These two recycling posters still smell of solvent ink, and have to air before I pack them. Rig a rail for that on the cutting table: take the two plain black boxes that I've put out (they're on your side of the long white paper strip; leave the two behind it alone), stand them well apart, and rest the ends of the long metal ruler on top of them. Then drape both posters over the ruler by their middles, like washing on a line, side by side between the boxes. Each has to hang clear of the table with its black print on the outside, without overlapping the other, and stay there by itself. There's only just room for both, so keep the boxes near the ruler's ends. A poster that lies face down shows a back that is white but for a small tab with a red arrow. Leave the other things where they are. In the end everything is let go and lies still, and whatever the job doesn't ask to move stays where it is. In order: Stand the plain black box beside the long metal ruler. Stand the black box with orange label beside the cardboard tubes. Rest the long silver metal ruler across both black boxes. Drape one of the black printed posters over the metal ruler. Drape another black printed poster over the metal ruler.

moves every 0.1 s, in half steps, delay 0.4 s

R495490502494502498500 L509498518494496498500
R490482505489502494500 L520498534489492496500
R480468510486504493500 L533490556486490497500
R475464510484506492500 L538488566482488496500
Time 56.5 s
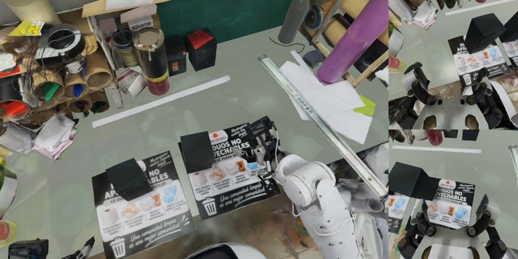C565 R542679325457556571587502550121e602675217 L416674252494556583600499508120e465664140

R473466510487504494500 L537484559489492496500
R461476508486502493500e481484578 L536484561489492496500e440506562
R450484504482504490500e577428645 L535492563482488496500e427500576
R452484504487502489500 L535492559484494499500
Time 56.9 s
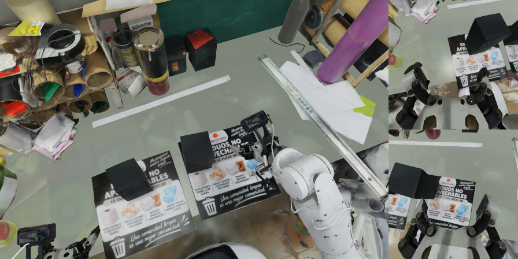C565 R540677325462565566588503547121e599675226 L420676258489565575599497517120e461667148

R461494510488500481500e578370658 L535492559484492497500
R441498505482502483500 L532496560482488496500e315408563
R451494513488502485500 L523496550483492500500
R448492509489502488500 L515498550482492504500
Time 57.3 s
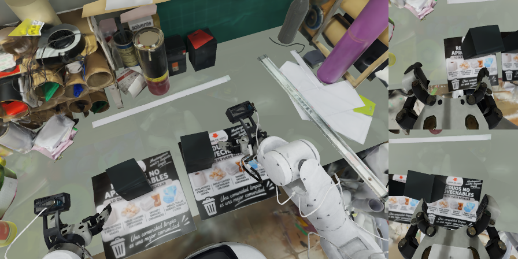C565 R531673325466574558590506544121e601668246 L426674269485573566597497526120e449667162

R438498502483504488500 L531500562482490498500e410392606
R439494504485502488500 L519496560485490501500
R450494510490504492500 L517496555487492502500
R458500505492504493500 L520500547487492500500
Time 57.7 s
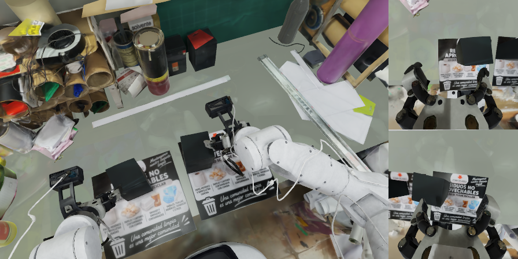C565 R520674324475584548591503542121e606646271 L433673280484581556594495534120e424654176

R464502500492504493500 L515500541489492500500
R472502503493502495500 L514500532492494499500
R478500503494502498500 L510500525494496500500
R483504500e482476509 L509504518
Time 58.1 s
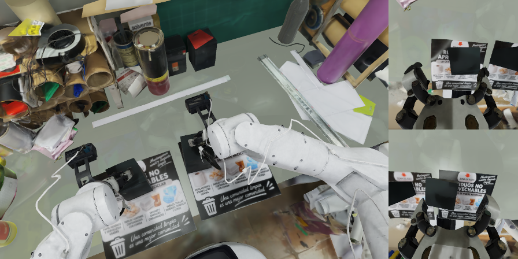C565 R509674324481590539592502540121e595634281 L439674291482587545591497541120e413638195

R485504501499502497500e483480507 L507506515
R490502505 L507506511498498499500
R489502500498502499500 L507506511
R489502500 L505506510497498501500
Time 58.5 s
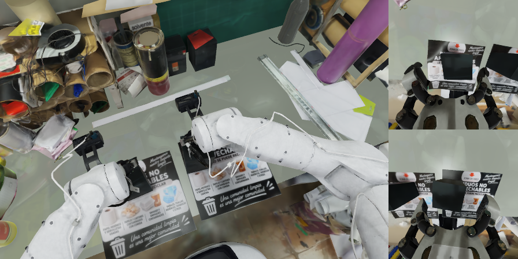C565 R503675324484592535592502538121e588629283 L441674297481590540590499545120e414632205

R489502500498504499500 L506506508
R489502500 L506504508498498499500
R492504497 L504504506
hold
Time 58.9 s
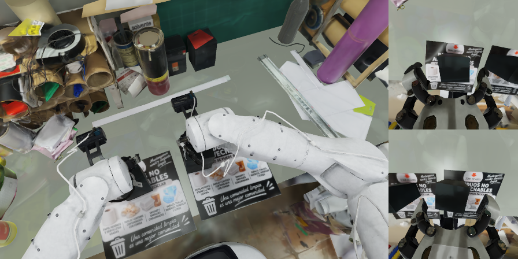C565 R501676324486593534593501537121e585628284 L442675299481590539589499545120e415632207

hold
hold
hold
R500516500498502499500 L500514500
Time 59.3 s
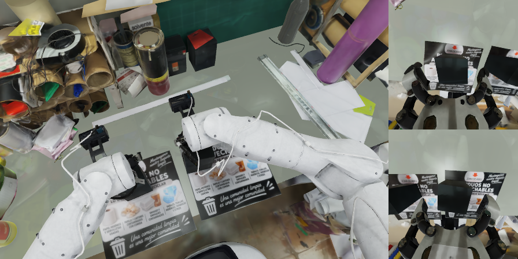C565 R499676324486593534593500536121e583629284 L443676301481590538589499545120e417632209

R500530500 L500530500500498500500
R500536500500504500500 L501536498
R500530500 L501532496500496500500
R499526496498502499500 L501524498
R500514500 L503518497
R500512500 L498512499
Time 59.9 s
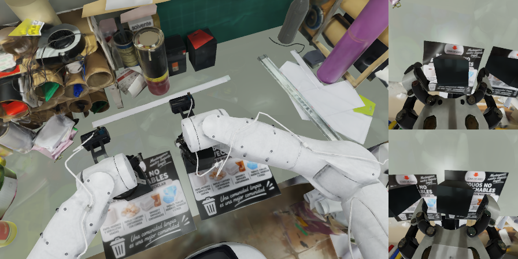C565 R499680325487593534594500535121e582630283 L443680301481590538589500546120e417634209

R500514500500502500500 L499510502
R500514500 L500514500498498499500
R500512500 L500514500
R500512500 L501514498
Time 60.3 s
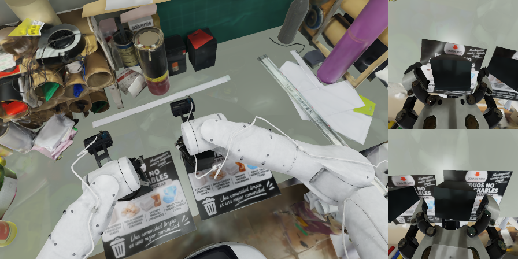C565 R499684325488593534594500534121e582634282 L443684300480590538588500548120e419637208

R500512500500502500500 L501512498
R500508500500502500460 L500508500500498500460
R501504498500500500460 L500504500500498500460
R501500498500500500460 L500502500501500498460
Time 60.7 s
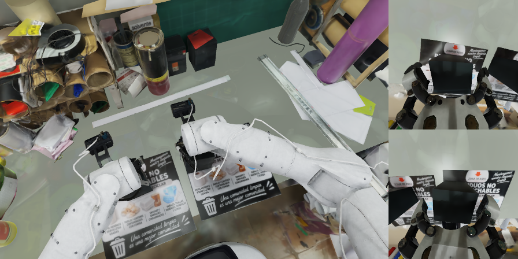C565 R499686325488593534595500532121e581635281 L443686301480591537588500548120e420638208

R499500497500500500460 L501502498501500498460
R499502497500500500460 L503502499500500500460
R499502497499500502460 L503502499500500500460
hold
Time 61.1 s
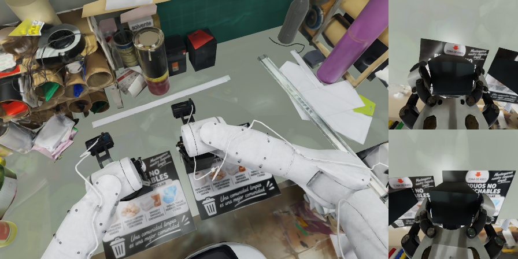C565 R499687325488593534595500532106e581637280 L443687301479590537587500549104e421639208

hold
hold
hold
R499490497 L503494499
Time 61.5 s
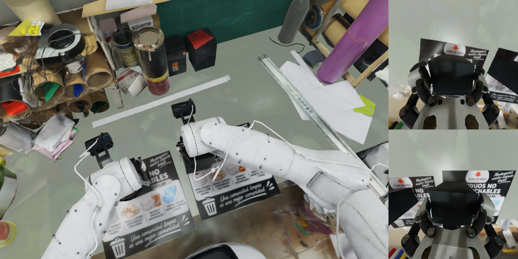C565 R500687325488593534595500531106e581637280 L443687301479590537587500549104e421640207

R501482498 L503486499
R510462508 L496474499
R520444522 L486462504
R540452537504500499490 L471458509
R557472543504498499490 L463462510504502501490
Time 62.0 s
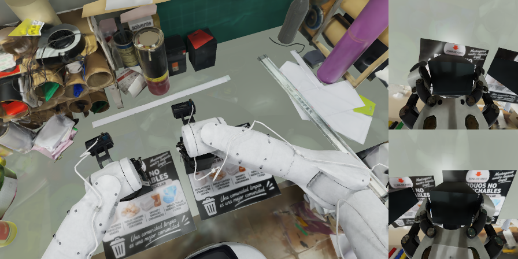C565 R500687324488593534595501532106e582637280 L444687300480591537587500549104e420639207

R560484542 L459468507
R558486541504498501490e552478503 L449478508504504501490e473472486
R560490540e554474504 L440484509504506501490e472472482
R570488548 L427488509503504503490
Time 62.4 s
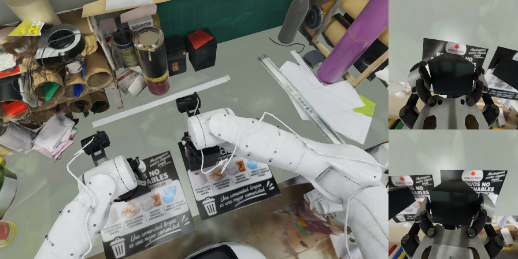C565 R505681327488594532594501533106e586632282 L441683300480591536588500548104e418637207

R543488534 L456490506
R540490531502498501490 L456492506502500501490
R551492535 L447492507502504501490
R570492548e548476496 L428492507504504501490e479476482
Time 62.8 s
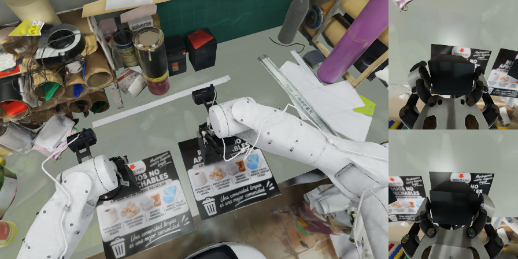C565 R517681334487594532594501534106e596630282 L432680300482591538590500544104e415633204

R544492532504500501490e534474499 L452490504e481474489
R545488535 L450490504501502503490
R555488538504498499490 L447490507501506503490
R570490548502500501490 L428490507501502503490
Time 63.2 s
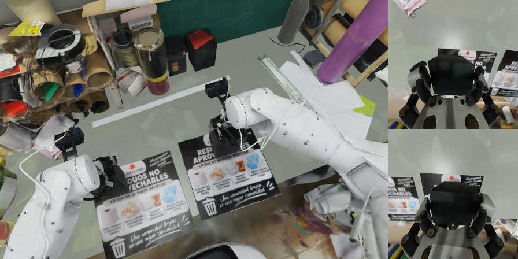C565 R527681339487594532593501536106e603629281 L424681301484591538591499541104e413632202

R546490533 L453488507
R544492532502500501490 L453488507504502501490
R551492537e525478494 L446488509504506499490e487478494
R571492546504500499490e532474494 L428488507504502501490e487476494
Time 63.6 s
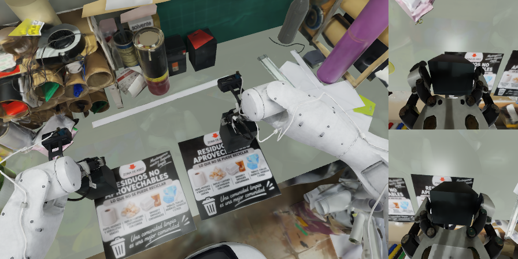C565 R537681345486594532593501538106e609626280 L414681301485591538593500537104e410629199

R550488534 L450488504
R546488533 L456490504502502501490
R551490537502498501490 L451492506502506501490
R570488548 L434490507504504501490
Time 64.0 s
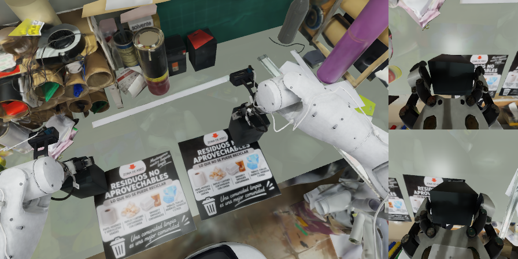C565 R547681350485594531592501539106e614624279 L405681301487591539594499534104e408627198

R545486535 L456488506
R544490532504500501490 L466496505
R553494537 L468506508502502501490
R555496538504500501490 L470506507
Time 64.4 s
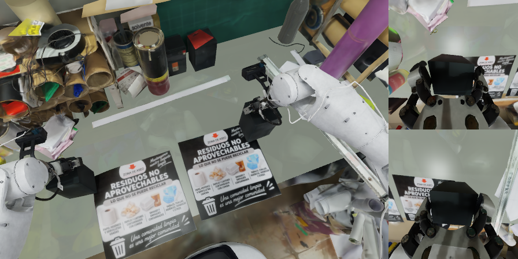C565 R557681356486594531591501541106e617622278 L396681301488591540595499530104e408625198

R534512524 L481512506
R518528517 L489522507
R512532508 L492524504
R504526506 L496518501
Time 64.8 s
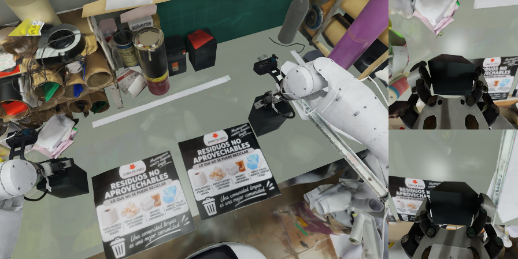C565 R567682362485594531591501542106e619621277 L390683301489591540596499529104e408625198

R500510506 L497504503
R503502503
R504502501501500498515 L497502501500500500517
R502502501501500498515 L497502501500500500517
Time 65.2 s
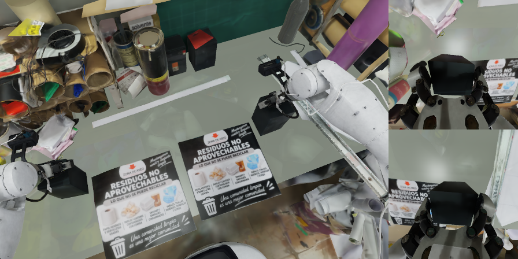C565 R570687364484593532591501542106e620623276 L388688302488591540596499529104e409626199

R504502501501500498513 L498502499500500500515
hold
hold
hold
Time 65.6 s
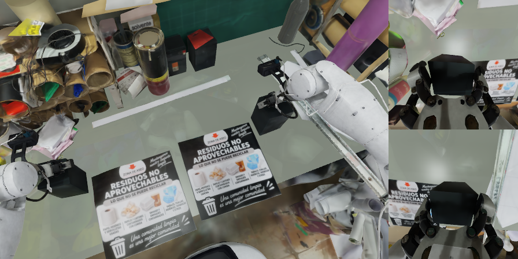C565 R570688364484593532591501542111e619623276 L388688302488591541596499529111e409626199

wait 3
R500478500 L499476502
R500456500 L499454502
R508428503 L509436475500506500500
R518416504 L520434448498512499500
R542442508500500500500 L521460433497514501500
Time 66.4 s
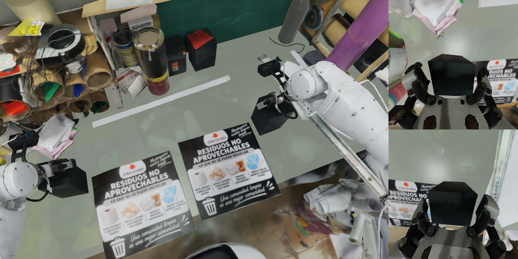C565 R570688364485593532591500542119e619623276 L388688302488591540596499529120e408626198

R561476508498498499500 L526486433497516501500
R575496505496498499500 L527500427496518501500
R547496504 L517500457498510499500
R547496506e515484493 L517500457498510499500
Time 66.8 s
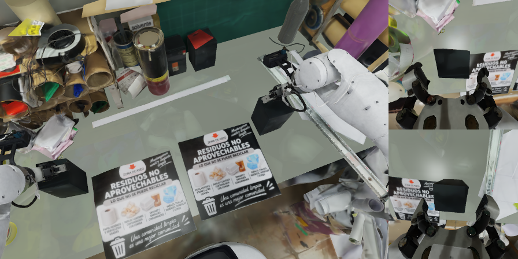C565 R573676364485593532591500542119e621619276 L390677296491591540597499524120e405622192

R557498505497498501500e518482491 L526500443496516499500
R580498507499498497500 L526500431496518501500
R576500505499498497500 L523504445496520501500
R575502505498498499500 L520506456494524500500
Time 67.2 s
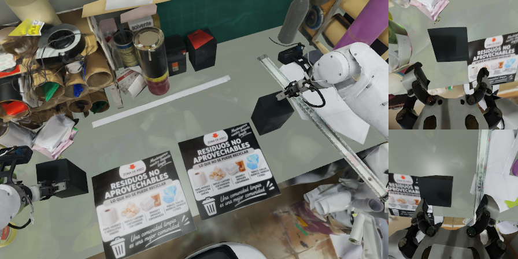C565 R584675365485594530590500544119e625617274 L394676284494592539599500515120e402619180

R575502505498500499500 L518504466494524500500
R570514501496500499493 L517504468493524502500
R566528500496498499493 L520506467493524502500
R562536498498498499494 L518508466494524500500
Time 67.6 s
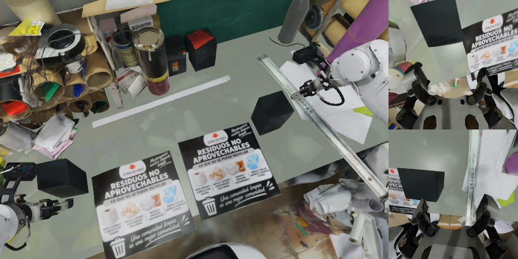C565 R598675366485595529588500547119e628615273 L399676273500593537600500501120e400614171

R549552492498500499482 L517510468494524500500
R541562487496500499483 L517510468493522502500
R535568485496498499489 L519510471494522500500
R532568488496498499483 L516508474496520501500
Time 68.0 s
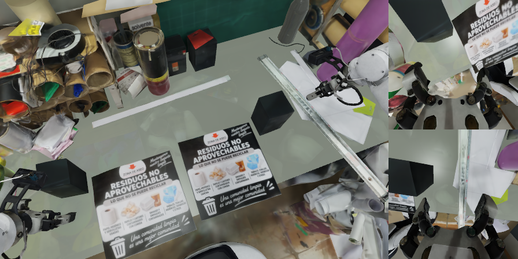C565 R611678367485595527588500548113e629615272 L402676267505594533599501483120e400612167

R528572486496498499484 L512506477496516501500
R524566487496498499490 L513506481496512501500
R517558487 L506506489497506501500
R511548493 L504504495
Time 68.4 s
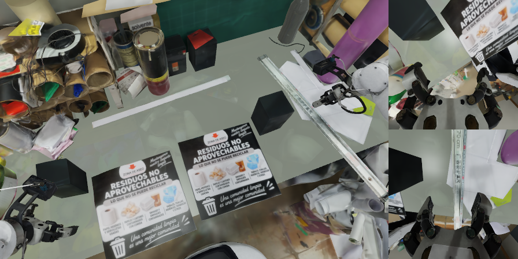C565 R619690365485595526587501549094e629618271 L405678261510595529594500467120e400610165

R506540494 L501502496
R506532496
R504526495
R501522496
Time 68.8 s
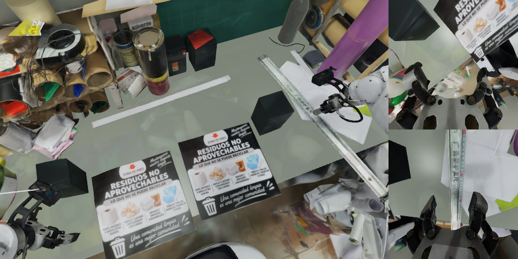C565 R623702364485596525586501550082e626622272 L407678258511596526592500461120e400609164

R501520496
R501516498
R501514496
R501514498
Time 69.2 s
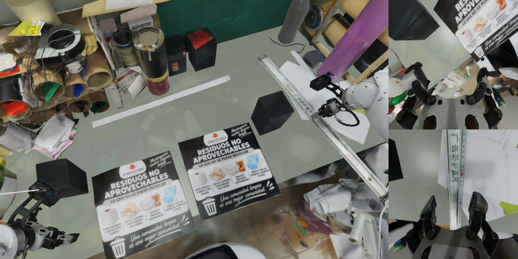C565 R624708363485596524587501550082e624624273 L407678258511596526592500461120e400609163

R501516498
R501512498
R501506498
hold
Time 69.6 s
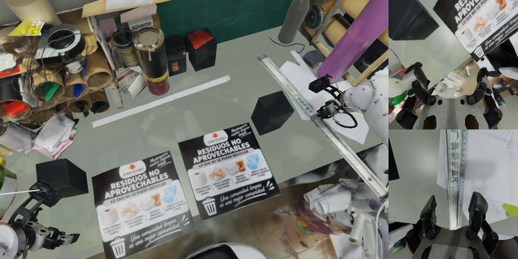C565 R624710363485596524586501550082e622625274 L407678258511596526592500460120e400609163

hold
hold
R498508499
R500512500
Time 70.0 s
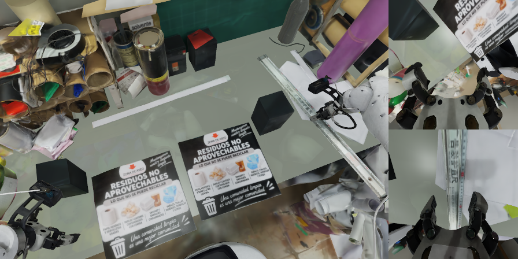C565 R625712363485596524587501550082e621626274 L407678258511596526592500460120e400609163

R503516499
R503510499
R503510499
R502512501
R502514501
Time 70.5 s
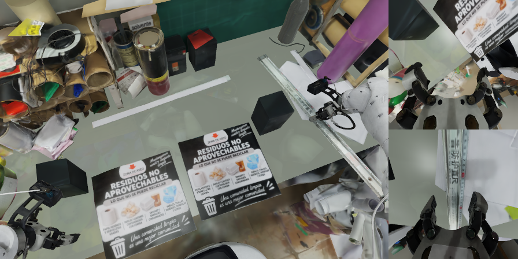C565 R624713363485596524586501550082e620627275 L407678258511596526592500461120e400609163

R502510501
R500508500
R500508500e493504502
R500510500
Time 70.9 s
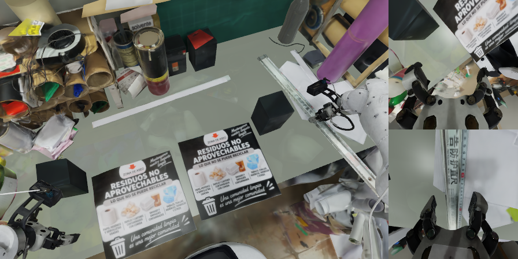C565 R625716363485596524586501550082e617628276 L407678258511596526592500461120e400609163

R500514500
R500512500e481508506
R500510500e486506504
R502512501
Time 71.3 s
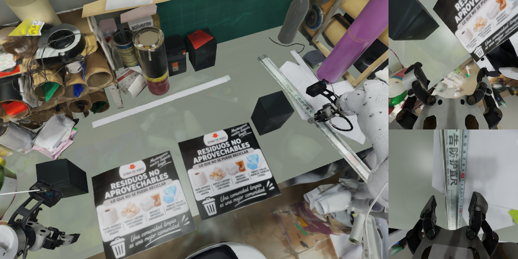C565 R625717363485596524586501551082e613629277 L407678258511596526592500461120e400609163

R500514500
R500500500500500500500
R500500500
hold
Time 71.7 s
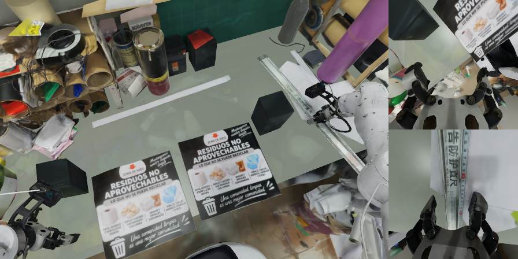C565 R625719363485596525586500550082e609630279 L407678258511596526592500461120e400609163

hold
R500498500
R500494500
R500494500500500500460
R499494502502500501460
R499496502502500501460
R501500498500502500460
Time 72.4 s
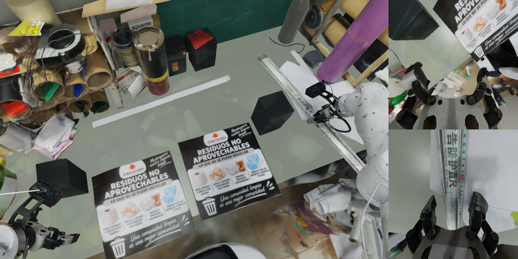C565 R625719364485596526587500550082e609630279 L407678258511596526592500461120e400609163

R501500498500502500460
R501500498500500500460
R500500500502500501460
hold
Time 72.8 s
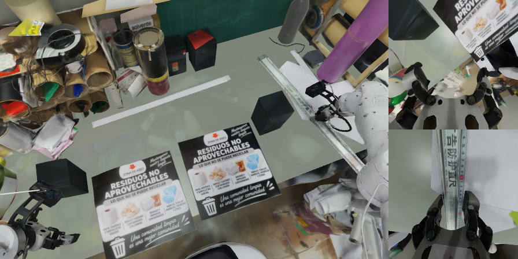C565 R625718364485595526586500550049e609630279 L407678258511596526592500461120e400609163

hold
hold
hold
R500490500
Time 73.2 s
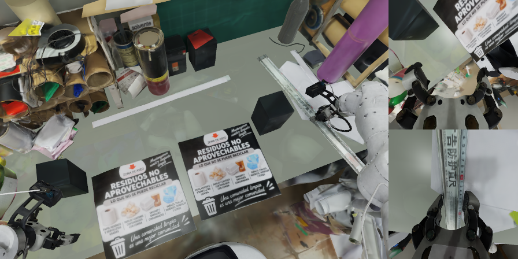C565 R625718364485595526586501550049e610630279 L407678258511596526592500461120e400609163

R500478500
R500454500
R498438499
R493420502
R489404502
R483394494501494503490
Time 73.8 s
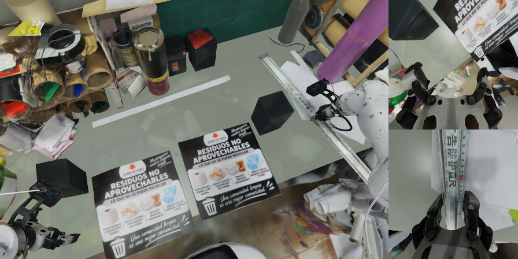C565 R625716364485596526587500549049e616628276 L407678258511596526592500461120e400609163

R477390486502492501490
R474388483504492501490
R471390479504490501490
R476410485504492501490
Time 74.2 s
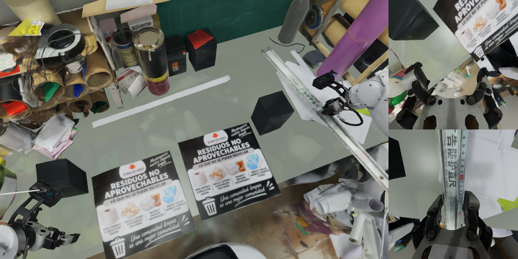C565 R624701362485596524586501550049e629622270 L407678258511596526592500461120e400609163

R480428491504494501490
R491460495
R497480501
R499492502
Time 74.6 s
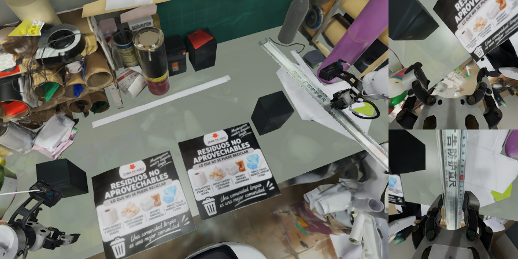C565 R620682357483596523584501555049e637615265 L407678258511596526592500461120e400609163

R499492504
R499492504
R499494502
hold
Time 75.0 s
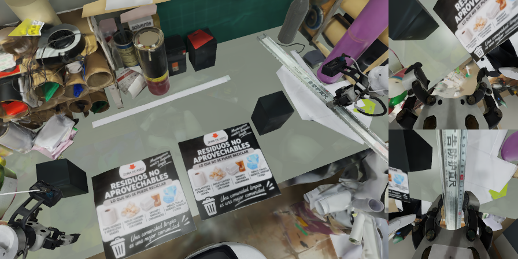C565 R618676356483596524583501557049e639613263 L407678258511596526592500461120e400609163

hold
hold
hold
hold
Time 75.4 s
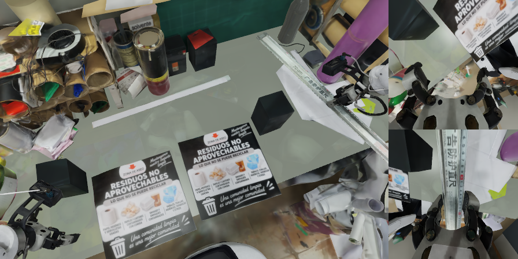C565 R618675356483595524583501556049e639613263 L407678258511596526592500461120e400609163

R476498490500494500490
R452494479500486500490
R436494471500478500490
R435496469500478500490
R433498466500478500490
R457500479498486499490
R457500479498486499490
R445500477500484500490
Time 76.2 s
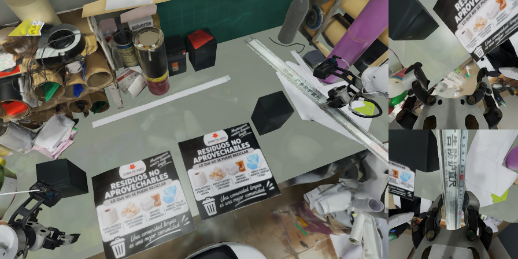C565 R608673352480595523576500565049e640613262 L407678258511596526592500461120e400609163

R427498473500478500490
R452500481500486500490
R449502482500484500490
R441502480500482500490
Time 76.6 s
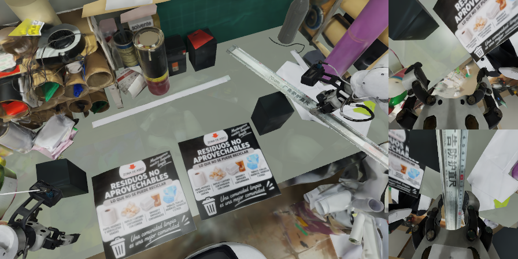C565 R598672347478595520569501573049e640613261 L407678258511596526592500461120e400609163

R426502476498478499490
R451500483498484499490
R448500484500484500490e488490515
R440502483501482498490e483490518
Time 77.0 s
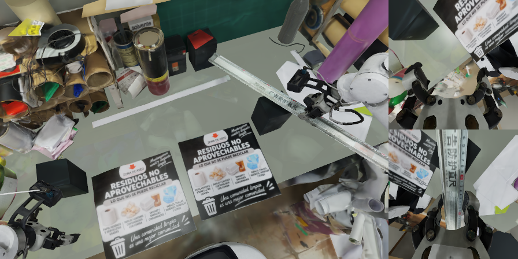C565 R587671343475595518560500580049e639613263 L407678258511596526592500461120e400609163

R422500479500478500490
R448500486500486500490
R450502485500486500490
R440502483500482500490
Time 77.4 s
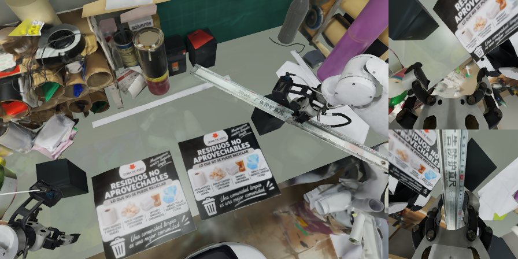C565 R576672339474595514550501587049e636613266 L407678258511596526592500461120e400609163

R424502480500478500490
R449502489501486498490
R450502491501486498490e476486521
R440502490500484500490e468484525
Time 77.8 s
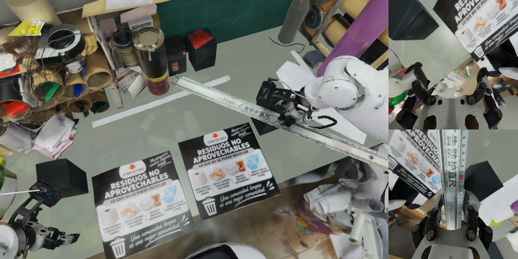C565 R564671336472595511540501592049e632613269 L407678258511596526592500461120e400609163

R424498486500480500490
R450500491500486500490
R449502493500486500490
R439502494500484500490
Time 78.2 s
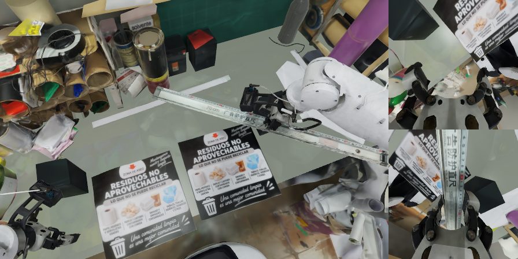C565 R552672334471595508530501596049e627612274 L407678258511596526592500461120e400609163

R421502490500480500490
R449502495500488500490e464482519
R451502496501488498490e462478517
R442500497501484498490
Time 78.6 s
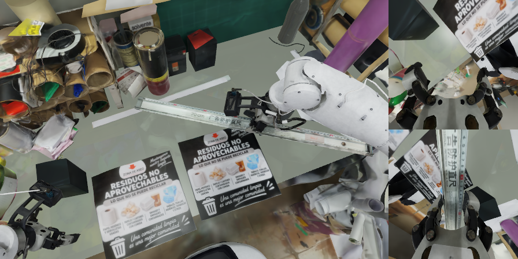C565 R541671332470595505519501598049e620611278 L407678258511596526592500461120e400609163

R423500490500480500490
R449502495500488500490
R451502496500488500490
R440502496500484500490
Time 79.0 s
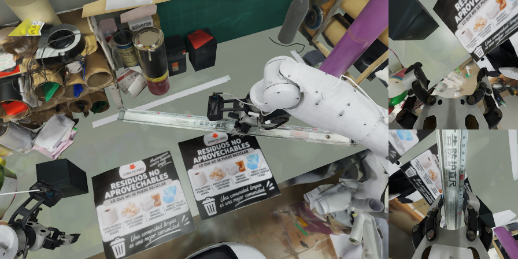C565 R529671331470595502509501600049e611609282 L407678258511596526592500461120e400609163

R423502490500480500490e430484514
R447502494500488500490e451480508
R452502498503488499490
R441502499503486499490
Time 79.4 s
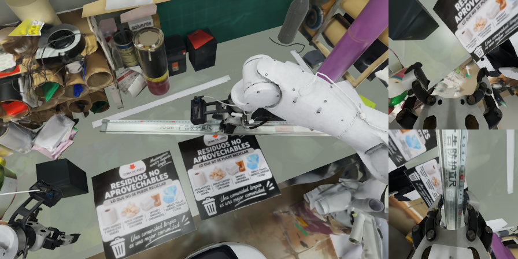C565 R517671329470595499498501600049e601609286 L407678258511596526592500461120e400609163

R423504490500482500490
R447504494498488499490
R449506495498490499490
R440506496500486500490
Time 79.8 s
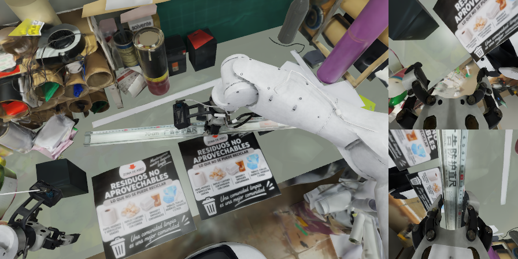C565 R505671328470595496488500599049e589607287 L407678258511596526592500461120e400609163

R429506490500482500490
R451506494500490500490
R461512495500494500490
R465518496500492500490
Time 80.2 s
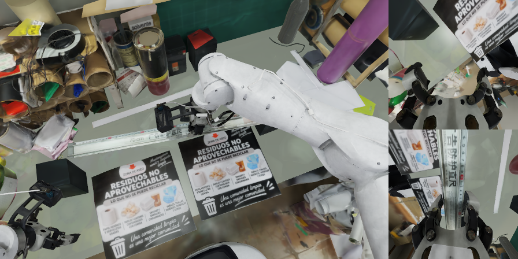C565 R493671327471595493478500598049e576607287 L407678258511596526592500461120e400609163

R464520494498490499490
R480524495
R494526498
R501526498
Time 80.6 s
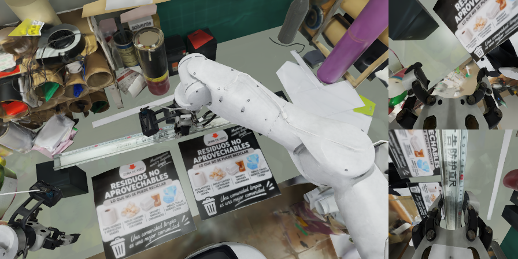C565 R483672326471595492470500595049e564607284 L407678258511596526592500461120e400609163

R501522498
R499520497
R501518498
R499518497
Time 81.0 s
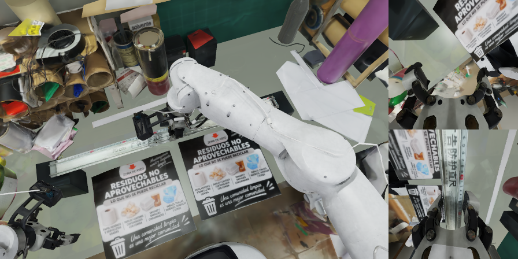C565 R480676326472595490467500594049e557609282 L407678258511596526592500461120e400609163

R499518497
R501514496
R501508496e504496501
R501504498
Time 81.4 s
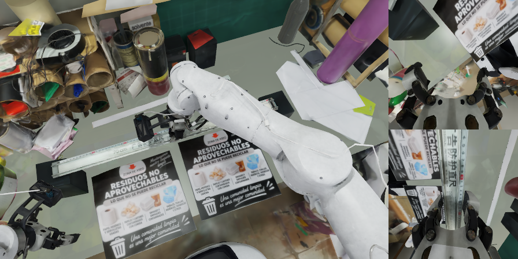C565 R480679326472595490467500595049e557610281 L407678258511596526592500461120e400609163

hold
hold
hold
hold
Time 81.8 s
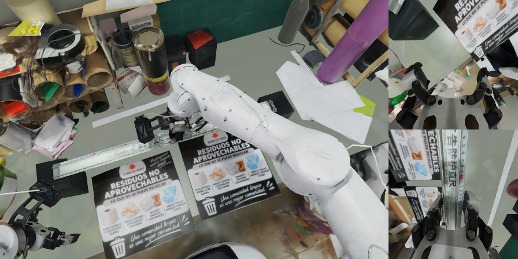C565 R480681326472595489467501594049e556611281 L407678258511596526592500461120e400609163

R500504500
R500506500
R501506498500500500527
R501506498500500500527
R503504499500500500523
R502504501500500500506
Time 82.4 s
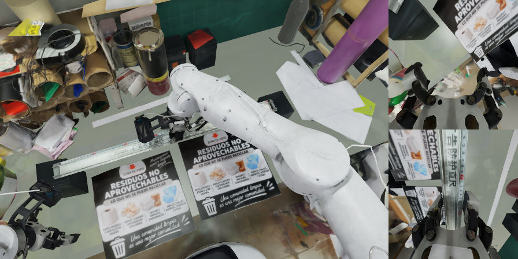C565 R480681326472595490467500594049e556611281 L407678258511596526592500461120e400609163

R502504501
R502504501
R503504499
R501478498 L514504496497506501494
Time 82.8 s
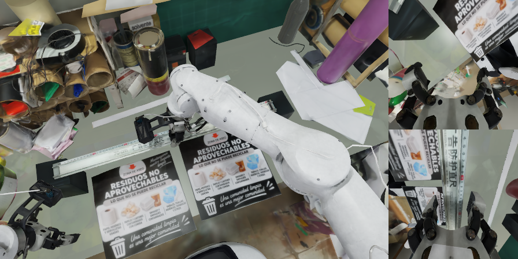C565 R479681326472595490467500594074e557611281 L407678258511596526592500461120e400609163

R501452498 L530510492497512503494
R510444478503502499500 L546514489497516503482
R522456455503502497500 L551516486495518502486
R527468446 L547514487495516502491
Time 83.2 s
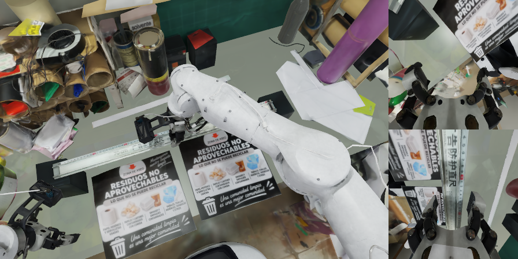C565 R480681326472595490467500594074e558610282 L407678258511596526592500460119e400609163

R530480445501496496500 L544514488497516503484
R534490440502498494500 L547516487496518505485
R536498434503498492500 L552518484494518504490
R525498458 L537512490497512501500
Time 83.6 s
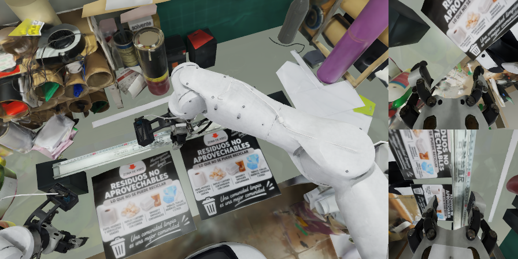C565 R483673320473596491468500595074e566606285 L415681256511597522587501451102e400610164

R531504464501498496494e533476503 L533510490497512501485
R546508459502500494494e544474502 L540512488496516505485
R555512451505500493495 L551516486494518504490
R535506466 L537512492497512501500
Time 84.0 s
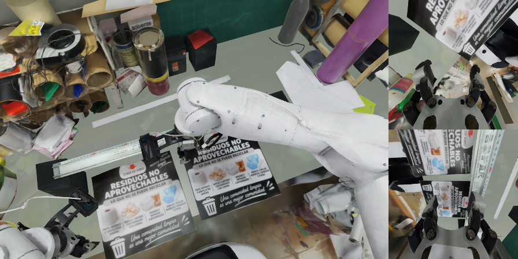C565 R489671308477597492467501595074e577603287 L424683253510598519581502442087e400612165

R540512471502498494490 L532512492497512501485
R552516472502500494491 L540514488497516503485
R561522464503502492494 L551516486494518504491
R542514476e529484495 L536512489497512503500
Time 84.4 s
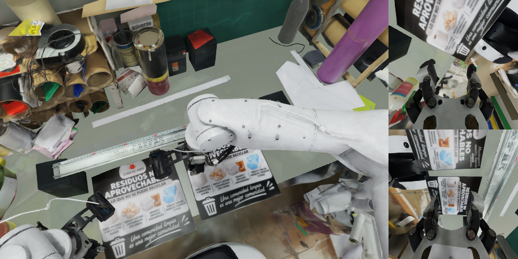C565 R497673299480598493468500595068e585600287 L431685251510598515575503434072e401614167

R541514474501498496490e529484495 L532514492497512501485e499500516
R552516472504500495490 L535518491497516503485e500502523
R561522464503502492493 L543520492496518505490
R542514476 L531512496497512503500
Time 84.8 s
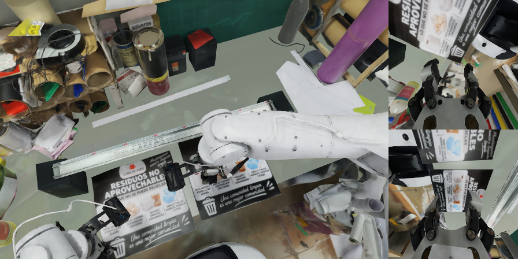C565 R506677293484599494468501595060e593600287 L438688249508599512568503427058e401617170

R541520480502500494489 L531518496497512501500
R548530477502500494490 L534526495497516503500
R558538467501500492493 L544534490495518502500e505514534
R538526475 L532524492497512501500e502500526
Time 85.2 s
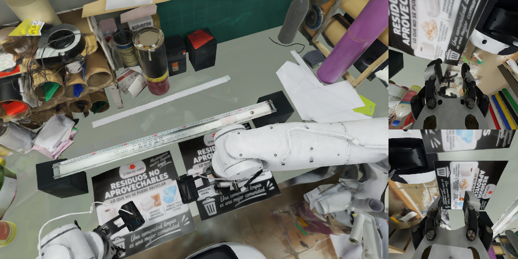C565 R516681287488599495469501595050e599599286 L445691247507599509561503421044e401619174

R534534480501500496500 L527524497499512504500
R539548484501502496500 L530534500496514505500
R546560476500502494500e517516495 L537542496495516502500
R531540483e510506497 L523530495497510503500
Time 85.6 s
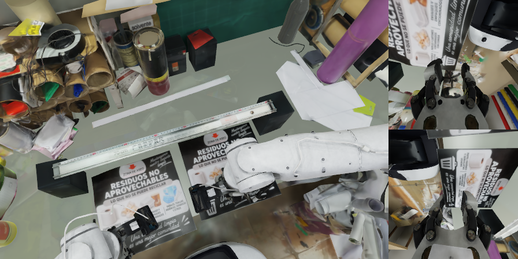C565 R525686283492600497469501595041e605600285 L451696246506600506553502415043e403622179

R528540486499500496500 L521528495497510503500e505500529
R526548492 L522530499497510503500e505498534
R527552488499500496500 L519530500497512503500
R522542491 L516524501497510501500
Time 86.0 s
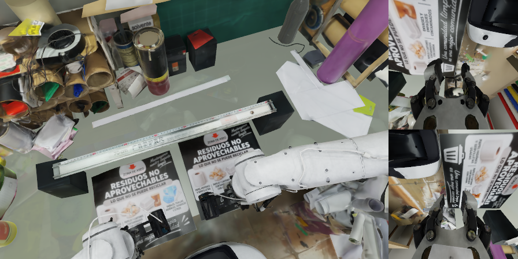C565 R532695279495600498469500595040e608603284 L457702246504600504545502411043e404625185

R515528494501502496500 L511516500497506501500
R514522496 L509514499
R511520498 L509514499499504502500e501488522
R510520497 L507512498e500484523
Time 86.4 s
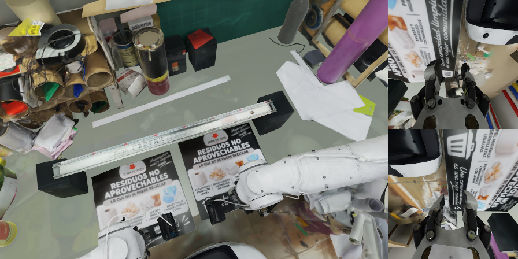C565 R537704278497600499469500595040e609606283 L461708245502600502538501408043e406626190

R509516499 L501508503499504502500
R509512499 L503508503
R507512498501500498500 L506506502499504502500
R507512498 L504506499e500490517
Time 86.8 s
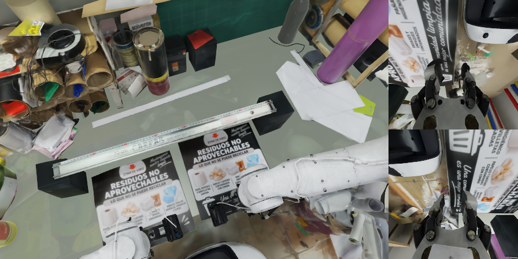C565 R539708277498600500469500595040e609608283 L463711245502600501536500407043e407627193

R505512498e503516499 L504508499e500486517
R504510499e503514497 L501506503
R503504499
hold
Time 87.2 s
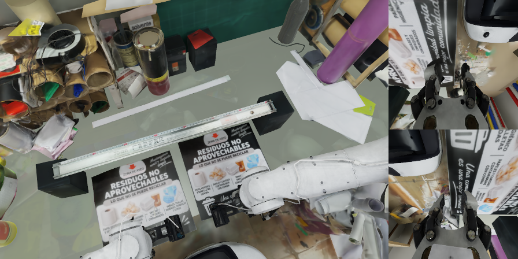C565 R541711276499600500469500595040e609609283 L464712245501600501534500406043e407626195

hold
hold
R501508503 L500508500
R501518503 L500516500
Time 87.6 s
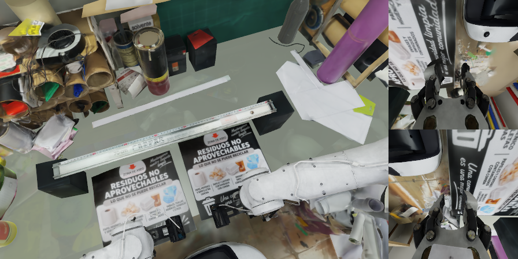C565 R541712276499600500469500595040e610611283 L464713245500600500533500406043e407624197

R502514501 L499514497
R503514499 L499514497
R502514501 L500514500e501494509
R503516499 L501516498500502500500e502492511
R501514498 L498512499
R501512498 L498512499
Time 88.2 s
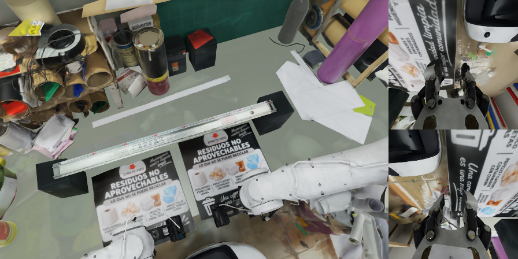C565 R542715277499600500470500595040e609612283 L464715245500600501533500406043e407625197

R502512501 L498512499
R502512501 L499512497
R500508500 L501508498
R500504500 L501504498
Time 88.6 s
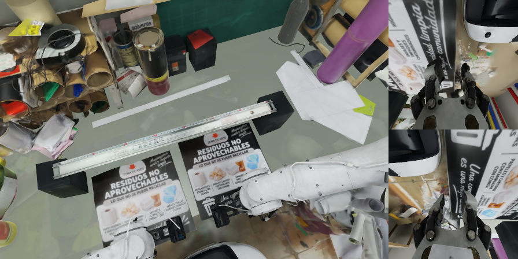C565 R542717277499600500469500595040e609613283 L464718245501600501532501405043e408624198

R501504498499500497460 L501502498498500499460
R501504498499500497460 L499502497498500499460
R505504493498500499473 L501502498500500500470
R504502499500502500491 L500500500500500500491
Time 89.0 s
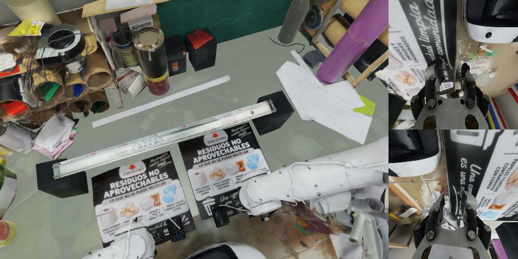C565 R542718277499600500469500595040e609613283 L464719245501600501532501405043e408625198

R503500499500502500492 L501500498500500500493
R503498499500500500492 L501500498500502500493
R502498501500500500492 L500500500500500500493
hold
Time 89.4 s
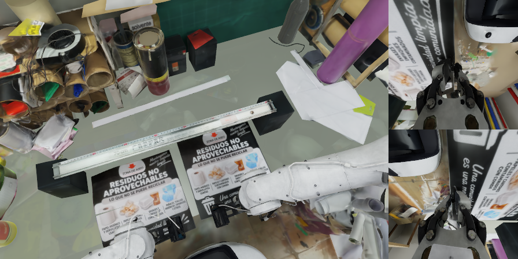C565 R542718277499600500469500595009e608613283 L464719245501600501533500405008e408625199

hold
hold
hold
hold
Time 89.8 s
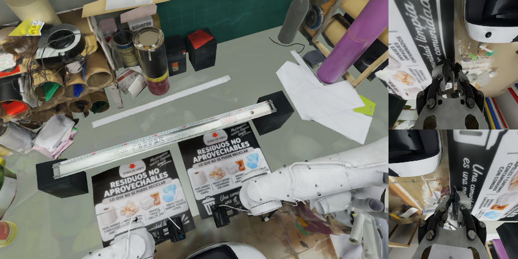C565 R542718276499600499470500595009e609613283 L464719245501600501532500405008e408625199

hold
R499476504 L498474506
R497452508 L497450509
R491418520 L493416525
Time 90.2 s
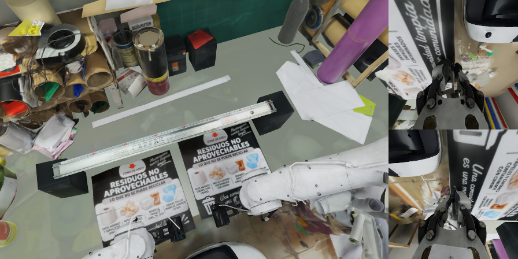C565 R542718277499600499470500595009e609613283 L464719245501600501532500405008e408625198

R489398526 L490396530
R484386533506500502492 L488386540506502502493
R484386535508498503492 L487384542509502503493
R481386538509498505492e517456489 L487384544511502504493
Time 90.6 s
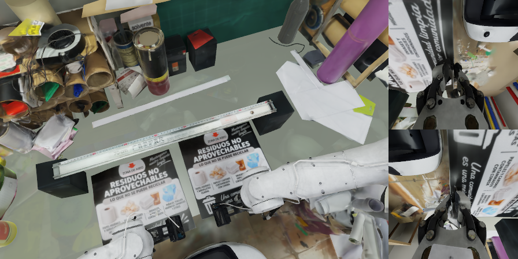C565 R543712277500600498470502595009e610610283 L464713245501600499533499406008e407622198

R480386540511500506492 L487384544511502504493e493430508
R481386538511500506492 L485386548512502502493e497426509
R481386538511498506492 L481386548511502504493
R481386542513500505492 L480388550513500506493
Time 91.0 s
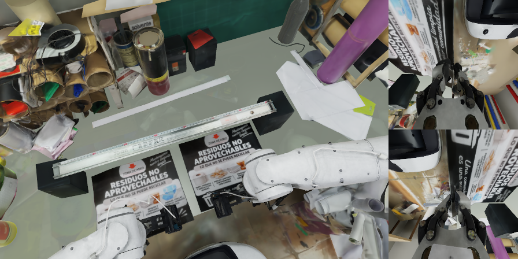C565 R541690282500600500469500595009e614600281 L462691251500600501532501405008e405613199

R480386544515500505492e498432482 L481386555515500505493
R479386541515500505492e495428479 L484388554516500503493
R482384545517500506492 L479388554517500506493
R483386543515500505492 L479390554514500507493e516414501
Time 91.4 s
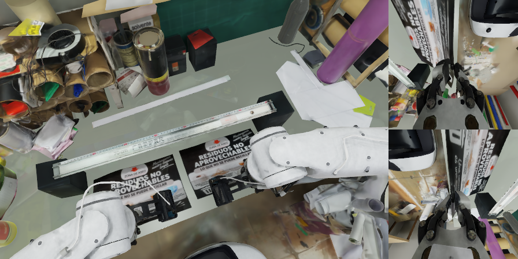C565 R538668289498600506469493595009e616591279 L459669259498600507531507405008e404601200

R481386542515500505492 L481390555514500507493e522416499
R480388546517500506492e485442476 L478390556517500506493
R479390550516500508492e484440473 L478392556515500505493
R478392558521500507492 L479394560521498507493e526440498
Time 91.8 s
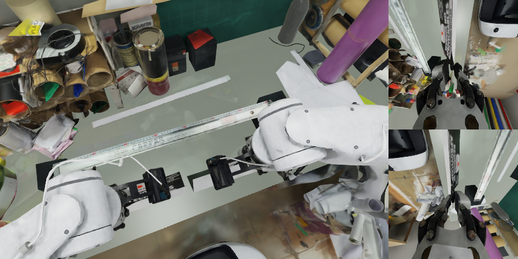C565 R535646297495599515469484594009e615580275 L457648268496599516531516406008e406588201

R479396560525502509492 L475394565526498509493
R476400564526500509492 L474398567526500509493
R474402567528500510492e480460478 L476400568526498509493
R469418578526500509492e472462482 L475410578526498509493e525464509
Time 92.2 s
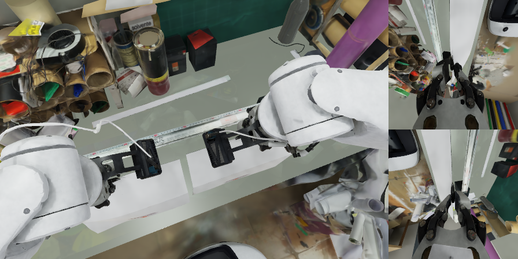C565 R531625306491596526469473591009e613570272 L453627279493596526530527408008e410575201

R469428589526502509492 L472422588527500507493e528466512
R474458582519502507492 L467450582521500507493
R473480571511500504492 L471474572513498505493
R473492567508500503492e460490505 L476488568509498503493
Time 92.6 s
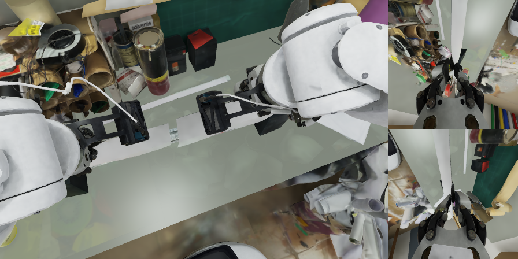C565 R526605320485589543471454584009e609564269 L448608293487590543528545415008e414568203

R483496543e472484495 L485492543506500502493e521484514
R488496547506502502492 L485496543506500502493e521486514
R479494560509500503492 L475492559509498505493
R474504569509500503492 L471498570509498503493
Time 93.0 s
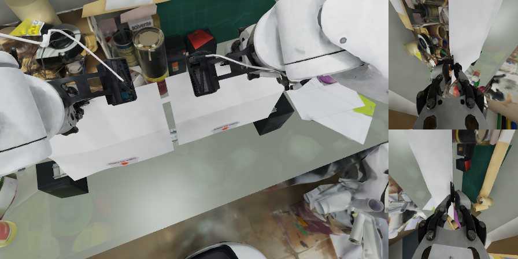C565 R521597336482582554474443578009e602561270 L443598309483582554526557422008e418564207

R480506544 L482502545
R484522539504500501492 L486516542506500502493
R481536548508500503492 L483524555509500503493
R481546548507500505492 L481534555508500503493
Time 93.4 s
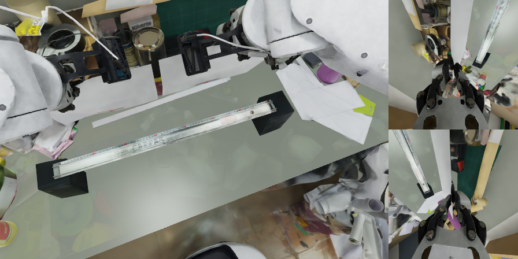C565 R517596347480578559475438574009e597561271 L439597320481579559524562425008e422563211

R492558518 L492550523
R501568492 L502566494
R505578480 L507576481
R503552486 L503550486
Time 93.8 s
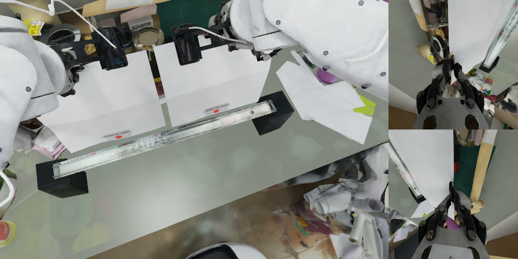C565 R514600356479575563476434571009e593564274 L435600330480575563523566429008e423567216

R503552484 L503550484
R504560482 L504558482
R506578477e522536516 L508576477
R503552484e514530513 L505552485
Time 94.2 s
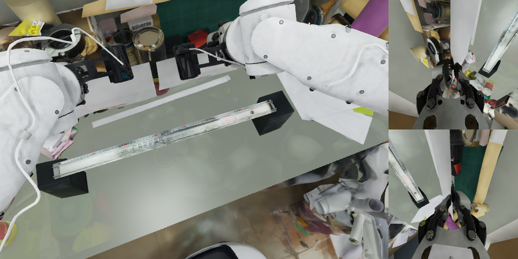C565 R514612356478574563477433570009e596568276 L436612330480574564523567430008e421571216

R507542468496500499492 L510542470e479524488
R513538451 L513540456498500499494e474526478
R517546440496500499492 L522550444
R510526465 L514528467
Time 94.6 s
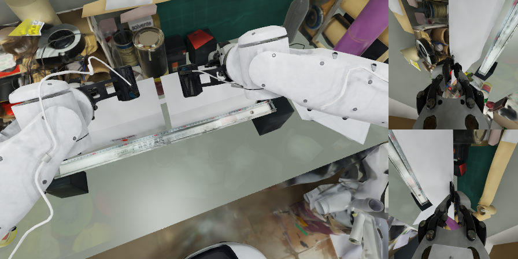C565 R515623353479574563476433570009e600572278 L437623327480574564523567430008e417575214

R511514462 L514516460496500499494
R518512447498500499492 L515514444
R522520431494498498492 L523516434496502499494
R515512457e525512496 L516512455
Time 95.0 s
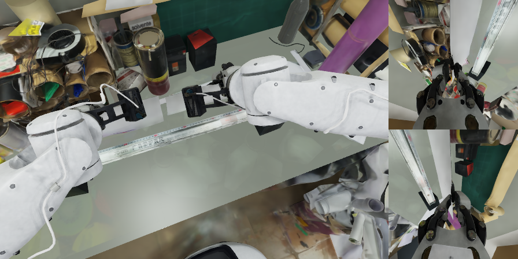C565 R518631344479576562476435572009e604575278 L439631319480575563524566429008e413579211

R513518458498500499492e522514499 L514516458496500501494
R514528448496500501492 L516526446
R518538436494498500492 L522534438496502501494e483520475
R514524460 L513524458e487516483
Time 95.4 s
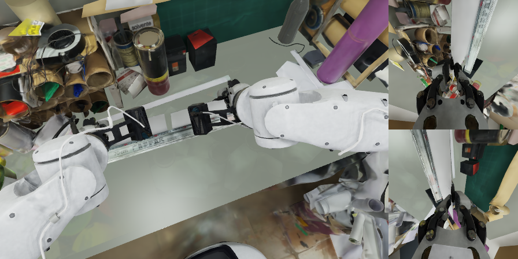C565 R522634334480577560475437573009e609575276 L443635309481577561524564427008e410580206

R513530462496500499492 L515528463496500499494
R516538455 L516536455496500499494
R517550445494498498492 L520550443
R511536463 L511534462496500499494
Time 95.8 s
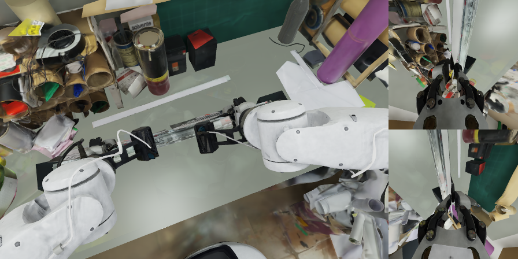C565 R525639324480579558475439575009e614578275 L446640299481579559524562425008e407582202

R510540470 L510540465
R512550464496502499492e499504502 L511550463496500499494
R516566453493500495492e496506505 L515564452492502499494
R508540471 L509540469
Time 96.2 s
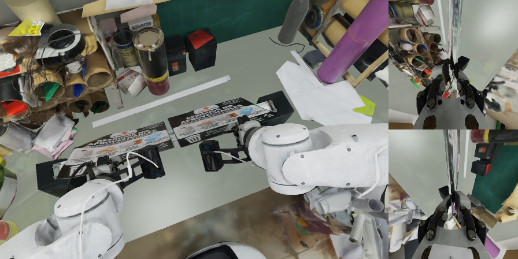C565 R528646315481580556475441576009e616579275 L449647290482580557525560424008e406584199

R504546476 L507546475
R504560476 L506558477
R509576467 L511576468
R506550477 L508550477
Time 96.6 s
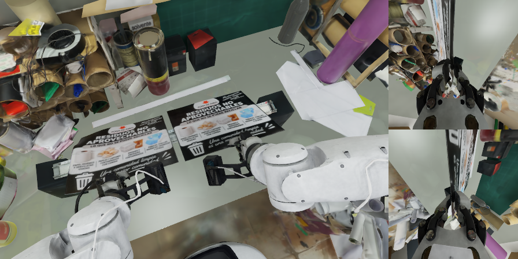C565 R530655309482582555474443578009e616581275 L452656283483582555526558422008e405588198

R502552488 L506552487
R497564497 L503562499
R501582496 L499580496
R501554496 L499554497
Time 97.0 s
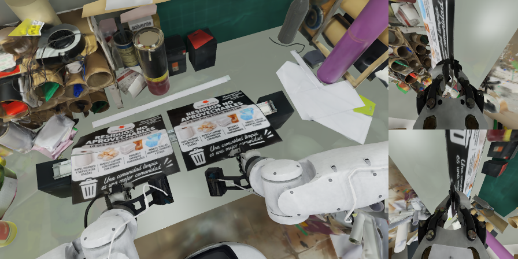C565 R532666305482582555474442578009e615584278 L453667279482582555526558423008e404592199

R498552506 L496552505
R492556516 L494556517
R496552511 L492552510
R496544511 L493542514e505530510
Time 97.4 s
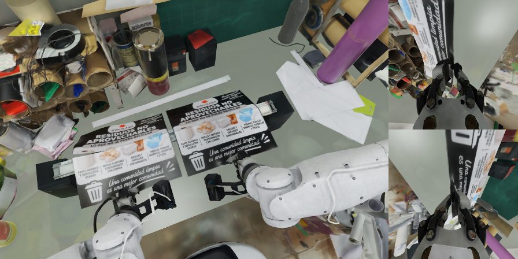C565 R532677304482582555474443578009e611589280 L454678278483582555525558422008e405596202

R492540516e491530507 L493538519e505530510
R495538515e491530507 L494536517
R495526509 L495524513
R493520508 L496518511
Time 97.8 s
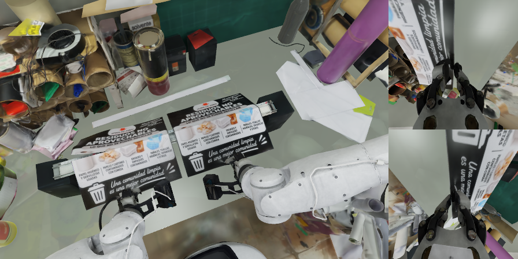C565 R531687307482582554474443578009e608593283 L453688281483582555525557422008e406600205

R493518508 L497518509
R495518507 L495516509
R496516505 L495514507
R496514505 L495512507
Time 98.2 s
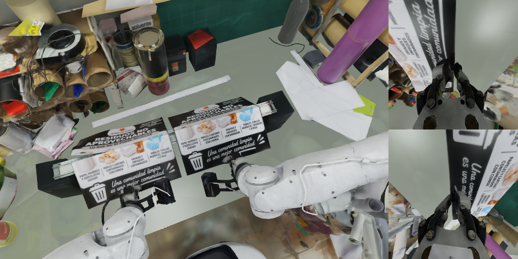C565 R530693310482582554474443578009e606597284 L452694284483582555526557422008e407604207

R496512505 L498512506
R496512505 L498512506
R496512505 L498510506
R497508501 L499506504
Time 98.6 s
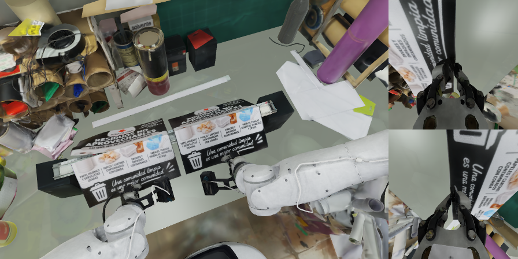C565 R529695311482582554474443578009e605599284 L451696285483582555526557422008e408606208

R498504499 L499502502
L499502502
hold
hold
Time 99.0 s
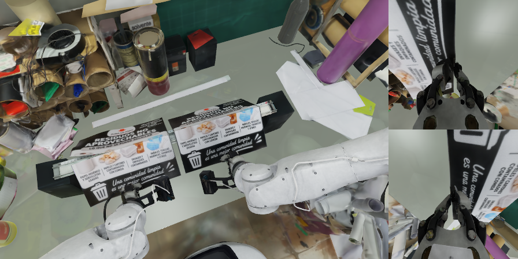C565 R529697312482582554474443578009e604600285 L451698286483582554526557422008e408606209

hold
hold
hold
hold
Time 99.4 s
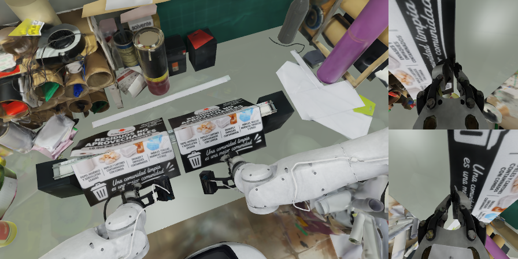C565 R529697312482582554474443578009e604600285 L451698286483582555525557422008e409607209

hold
R500500500500500500518 L500500500500500500520
R500500500500500500518 L500500500500500500520
R500500500500500500514 L500500500500500500515
hold
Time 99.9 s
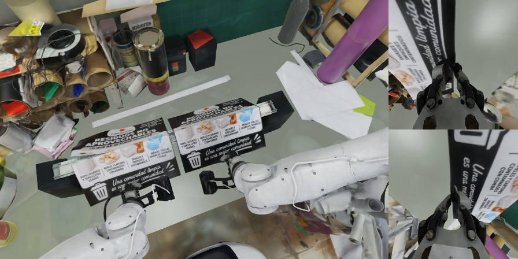C565 R529698312482582554474443578009e604600285 L451698287483582555525557422008e409607209

hold
hold
hold
R503484491 L504484489
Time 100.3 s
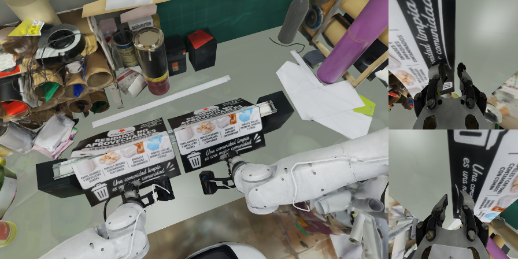C565 R529698312482582554474443578025e604600285 L451698287483582555525557422025e409607209

R507468479 L505468479
R519450471494504504510 L504450463498496493510
R524440466489506509510 L502440456496492486510
R534438469483510513522 L495438454495488479522
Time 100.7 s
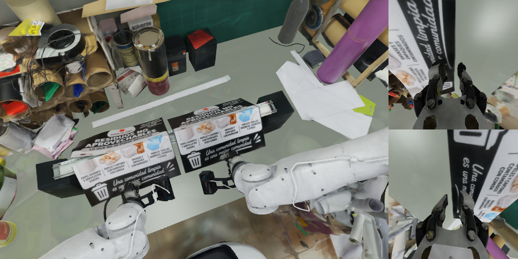C565 R529697312482582554474443578025e604600284 L451698286483582555525557422025e408606209

R538442471478514516517 L489442454492486474517
R541442474477516517527 L486442455491484471526
R539442473477514517518e594514437 L486442455493484472518e481492409
R539442473477514517526e587520433 L485442457494486475526e485496410
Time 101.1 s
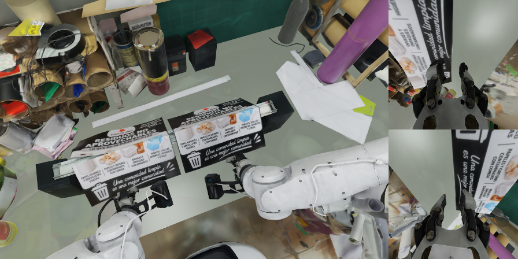C565 R533689305481585549478448582036e613596281 L451690278486585551532553421037e405602201

R538446475477516517517 L486448455492486474517
R532454481482512515519 L489456464493488478518
R525462488488510511511 L490462475497490484510
R513478494494506504506 L494476487499494491506
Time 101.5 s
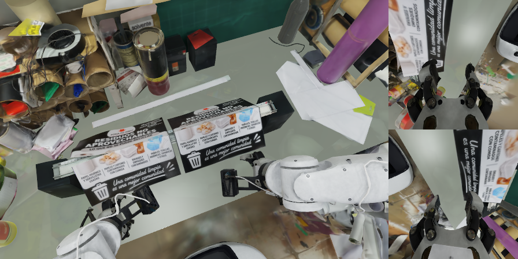C565 R542679298476591535492462592067e630596270 L449679268498590543550538422068e400599185

R503490499 L497488497
L500496500
hold
hold
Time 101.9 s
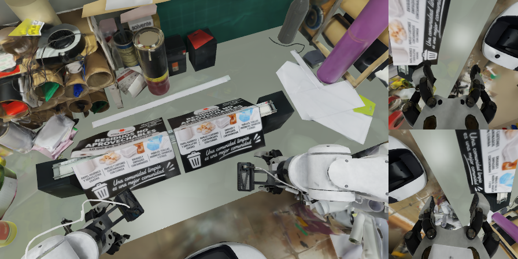C565 R547671294470592526502474597089e641599260 L447672261508592539561527425089e399598172

hold
hold
hold
hold
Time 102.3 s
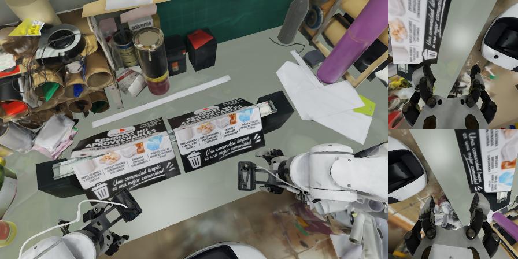C565 R548671294470592525503474597089e641599260 L447672261508592539561526425089e399598171

hold
hold
hold
hold
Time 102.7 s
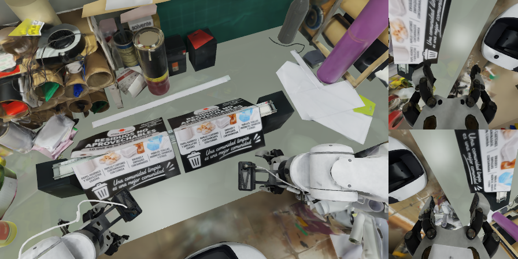C565 R548670294470592526503474597089e641599260 L447671261508592539561526425089e399598171

hold
hold
hold
hold
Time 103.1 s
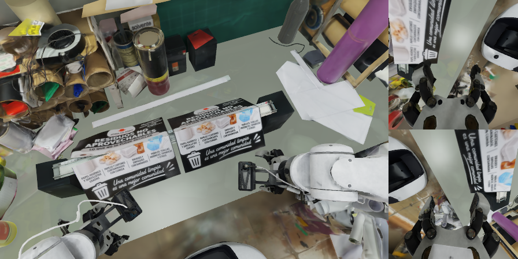C565 R548670294470592526503474597089e642599260 L447671261508592539561526425089e399598171

hold
hold
hold
hold
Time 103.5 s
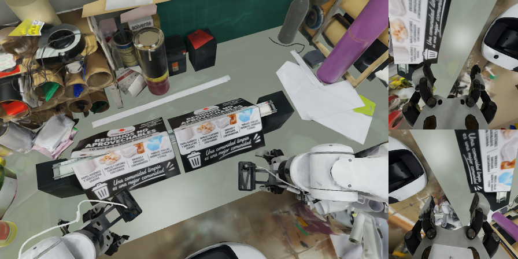C565 R548670294470592526503474597089e642599260 L447671261508592539561526425089e399598171

done
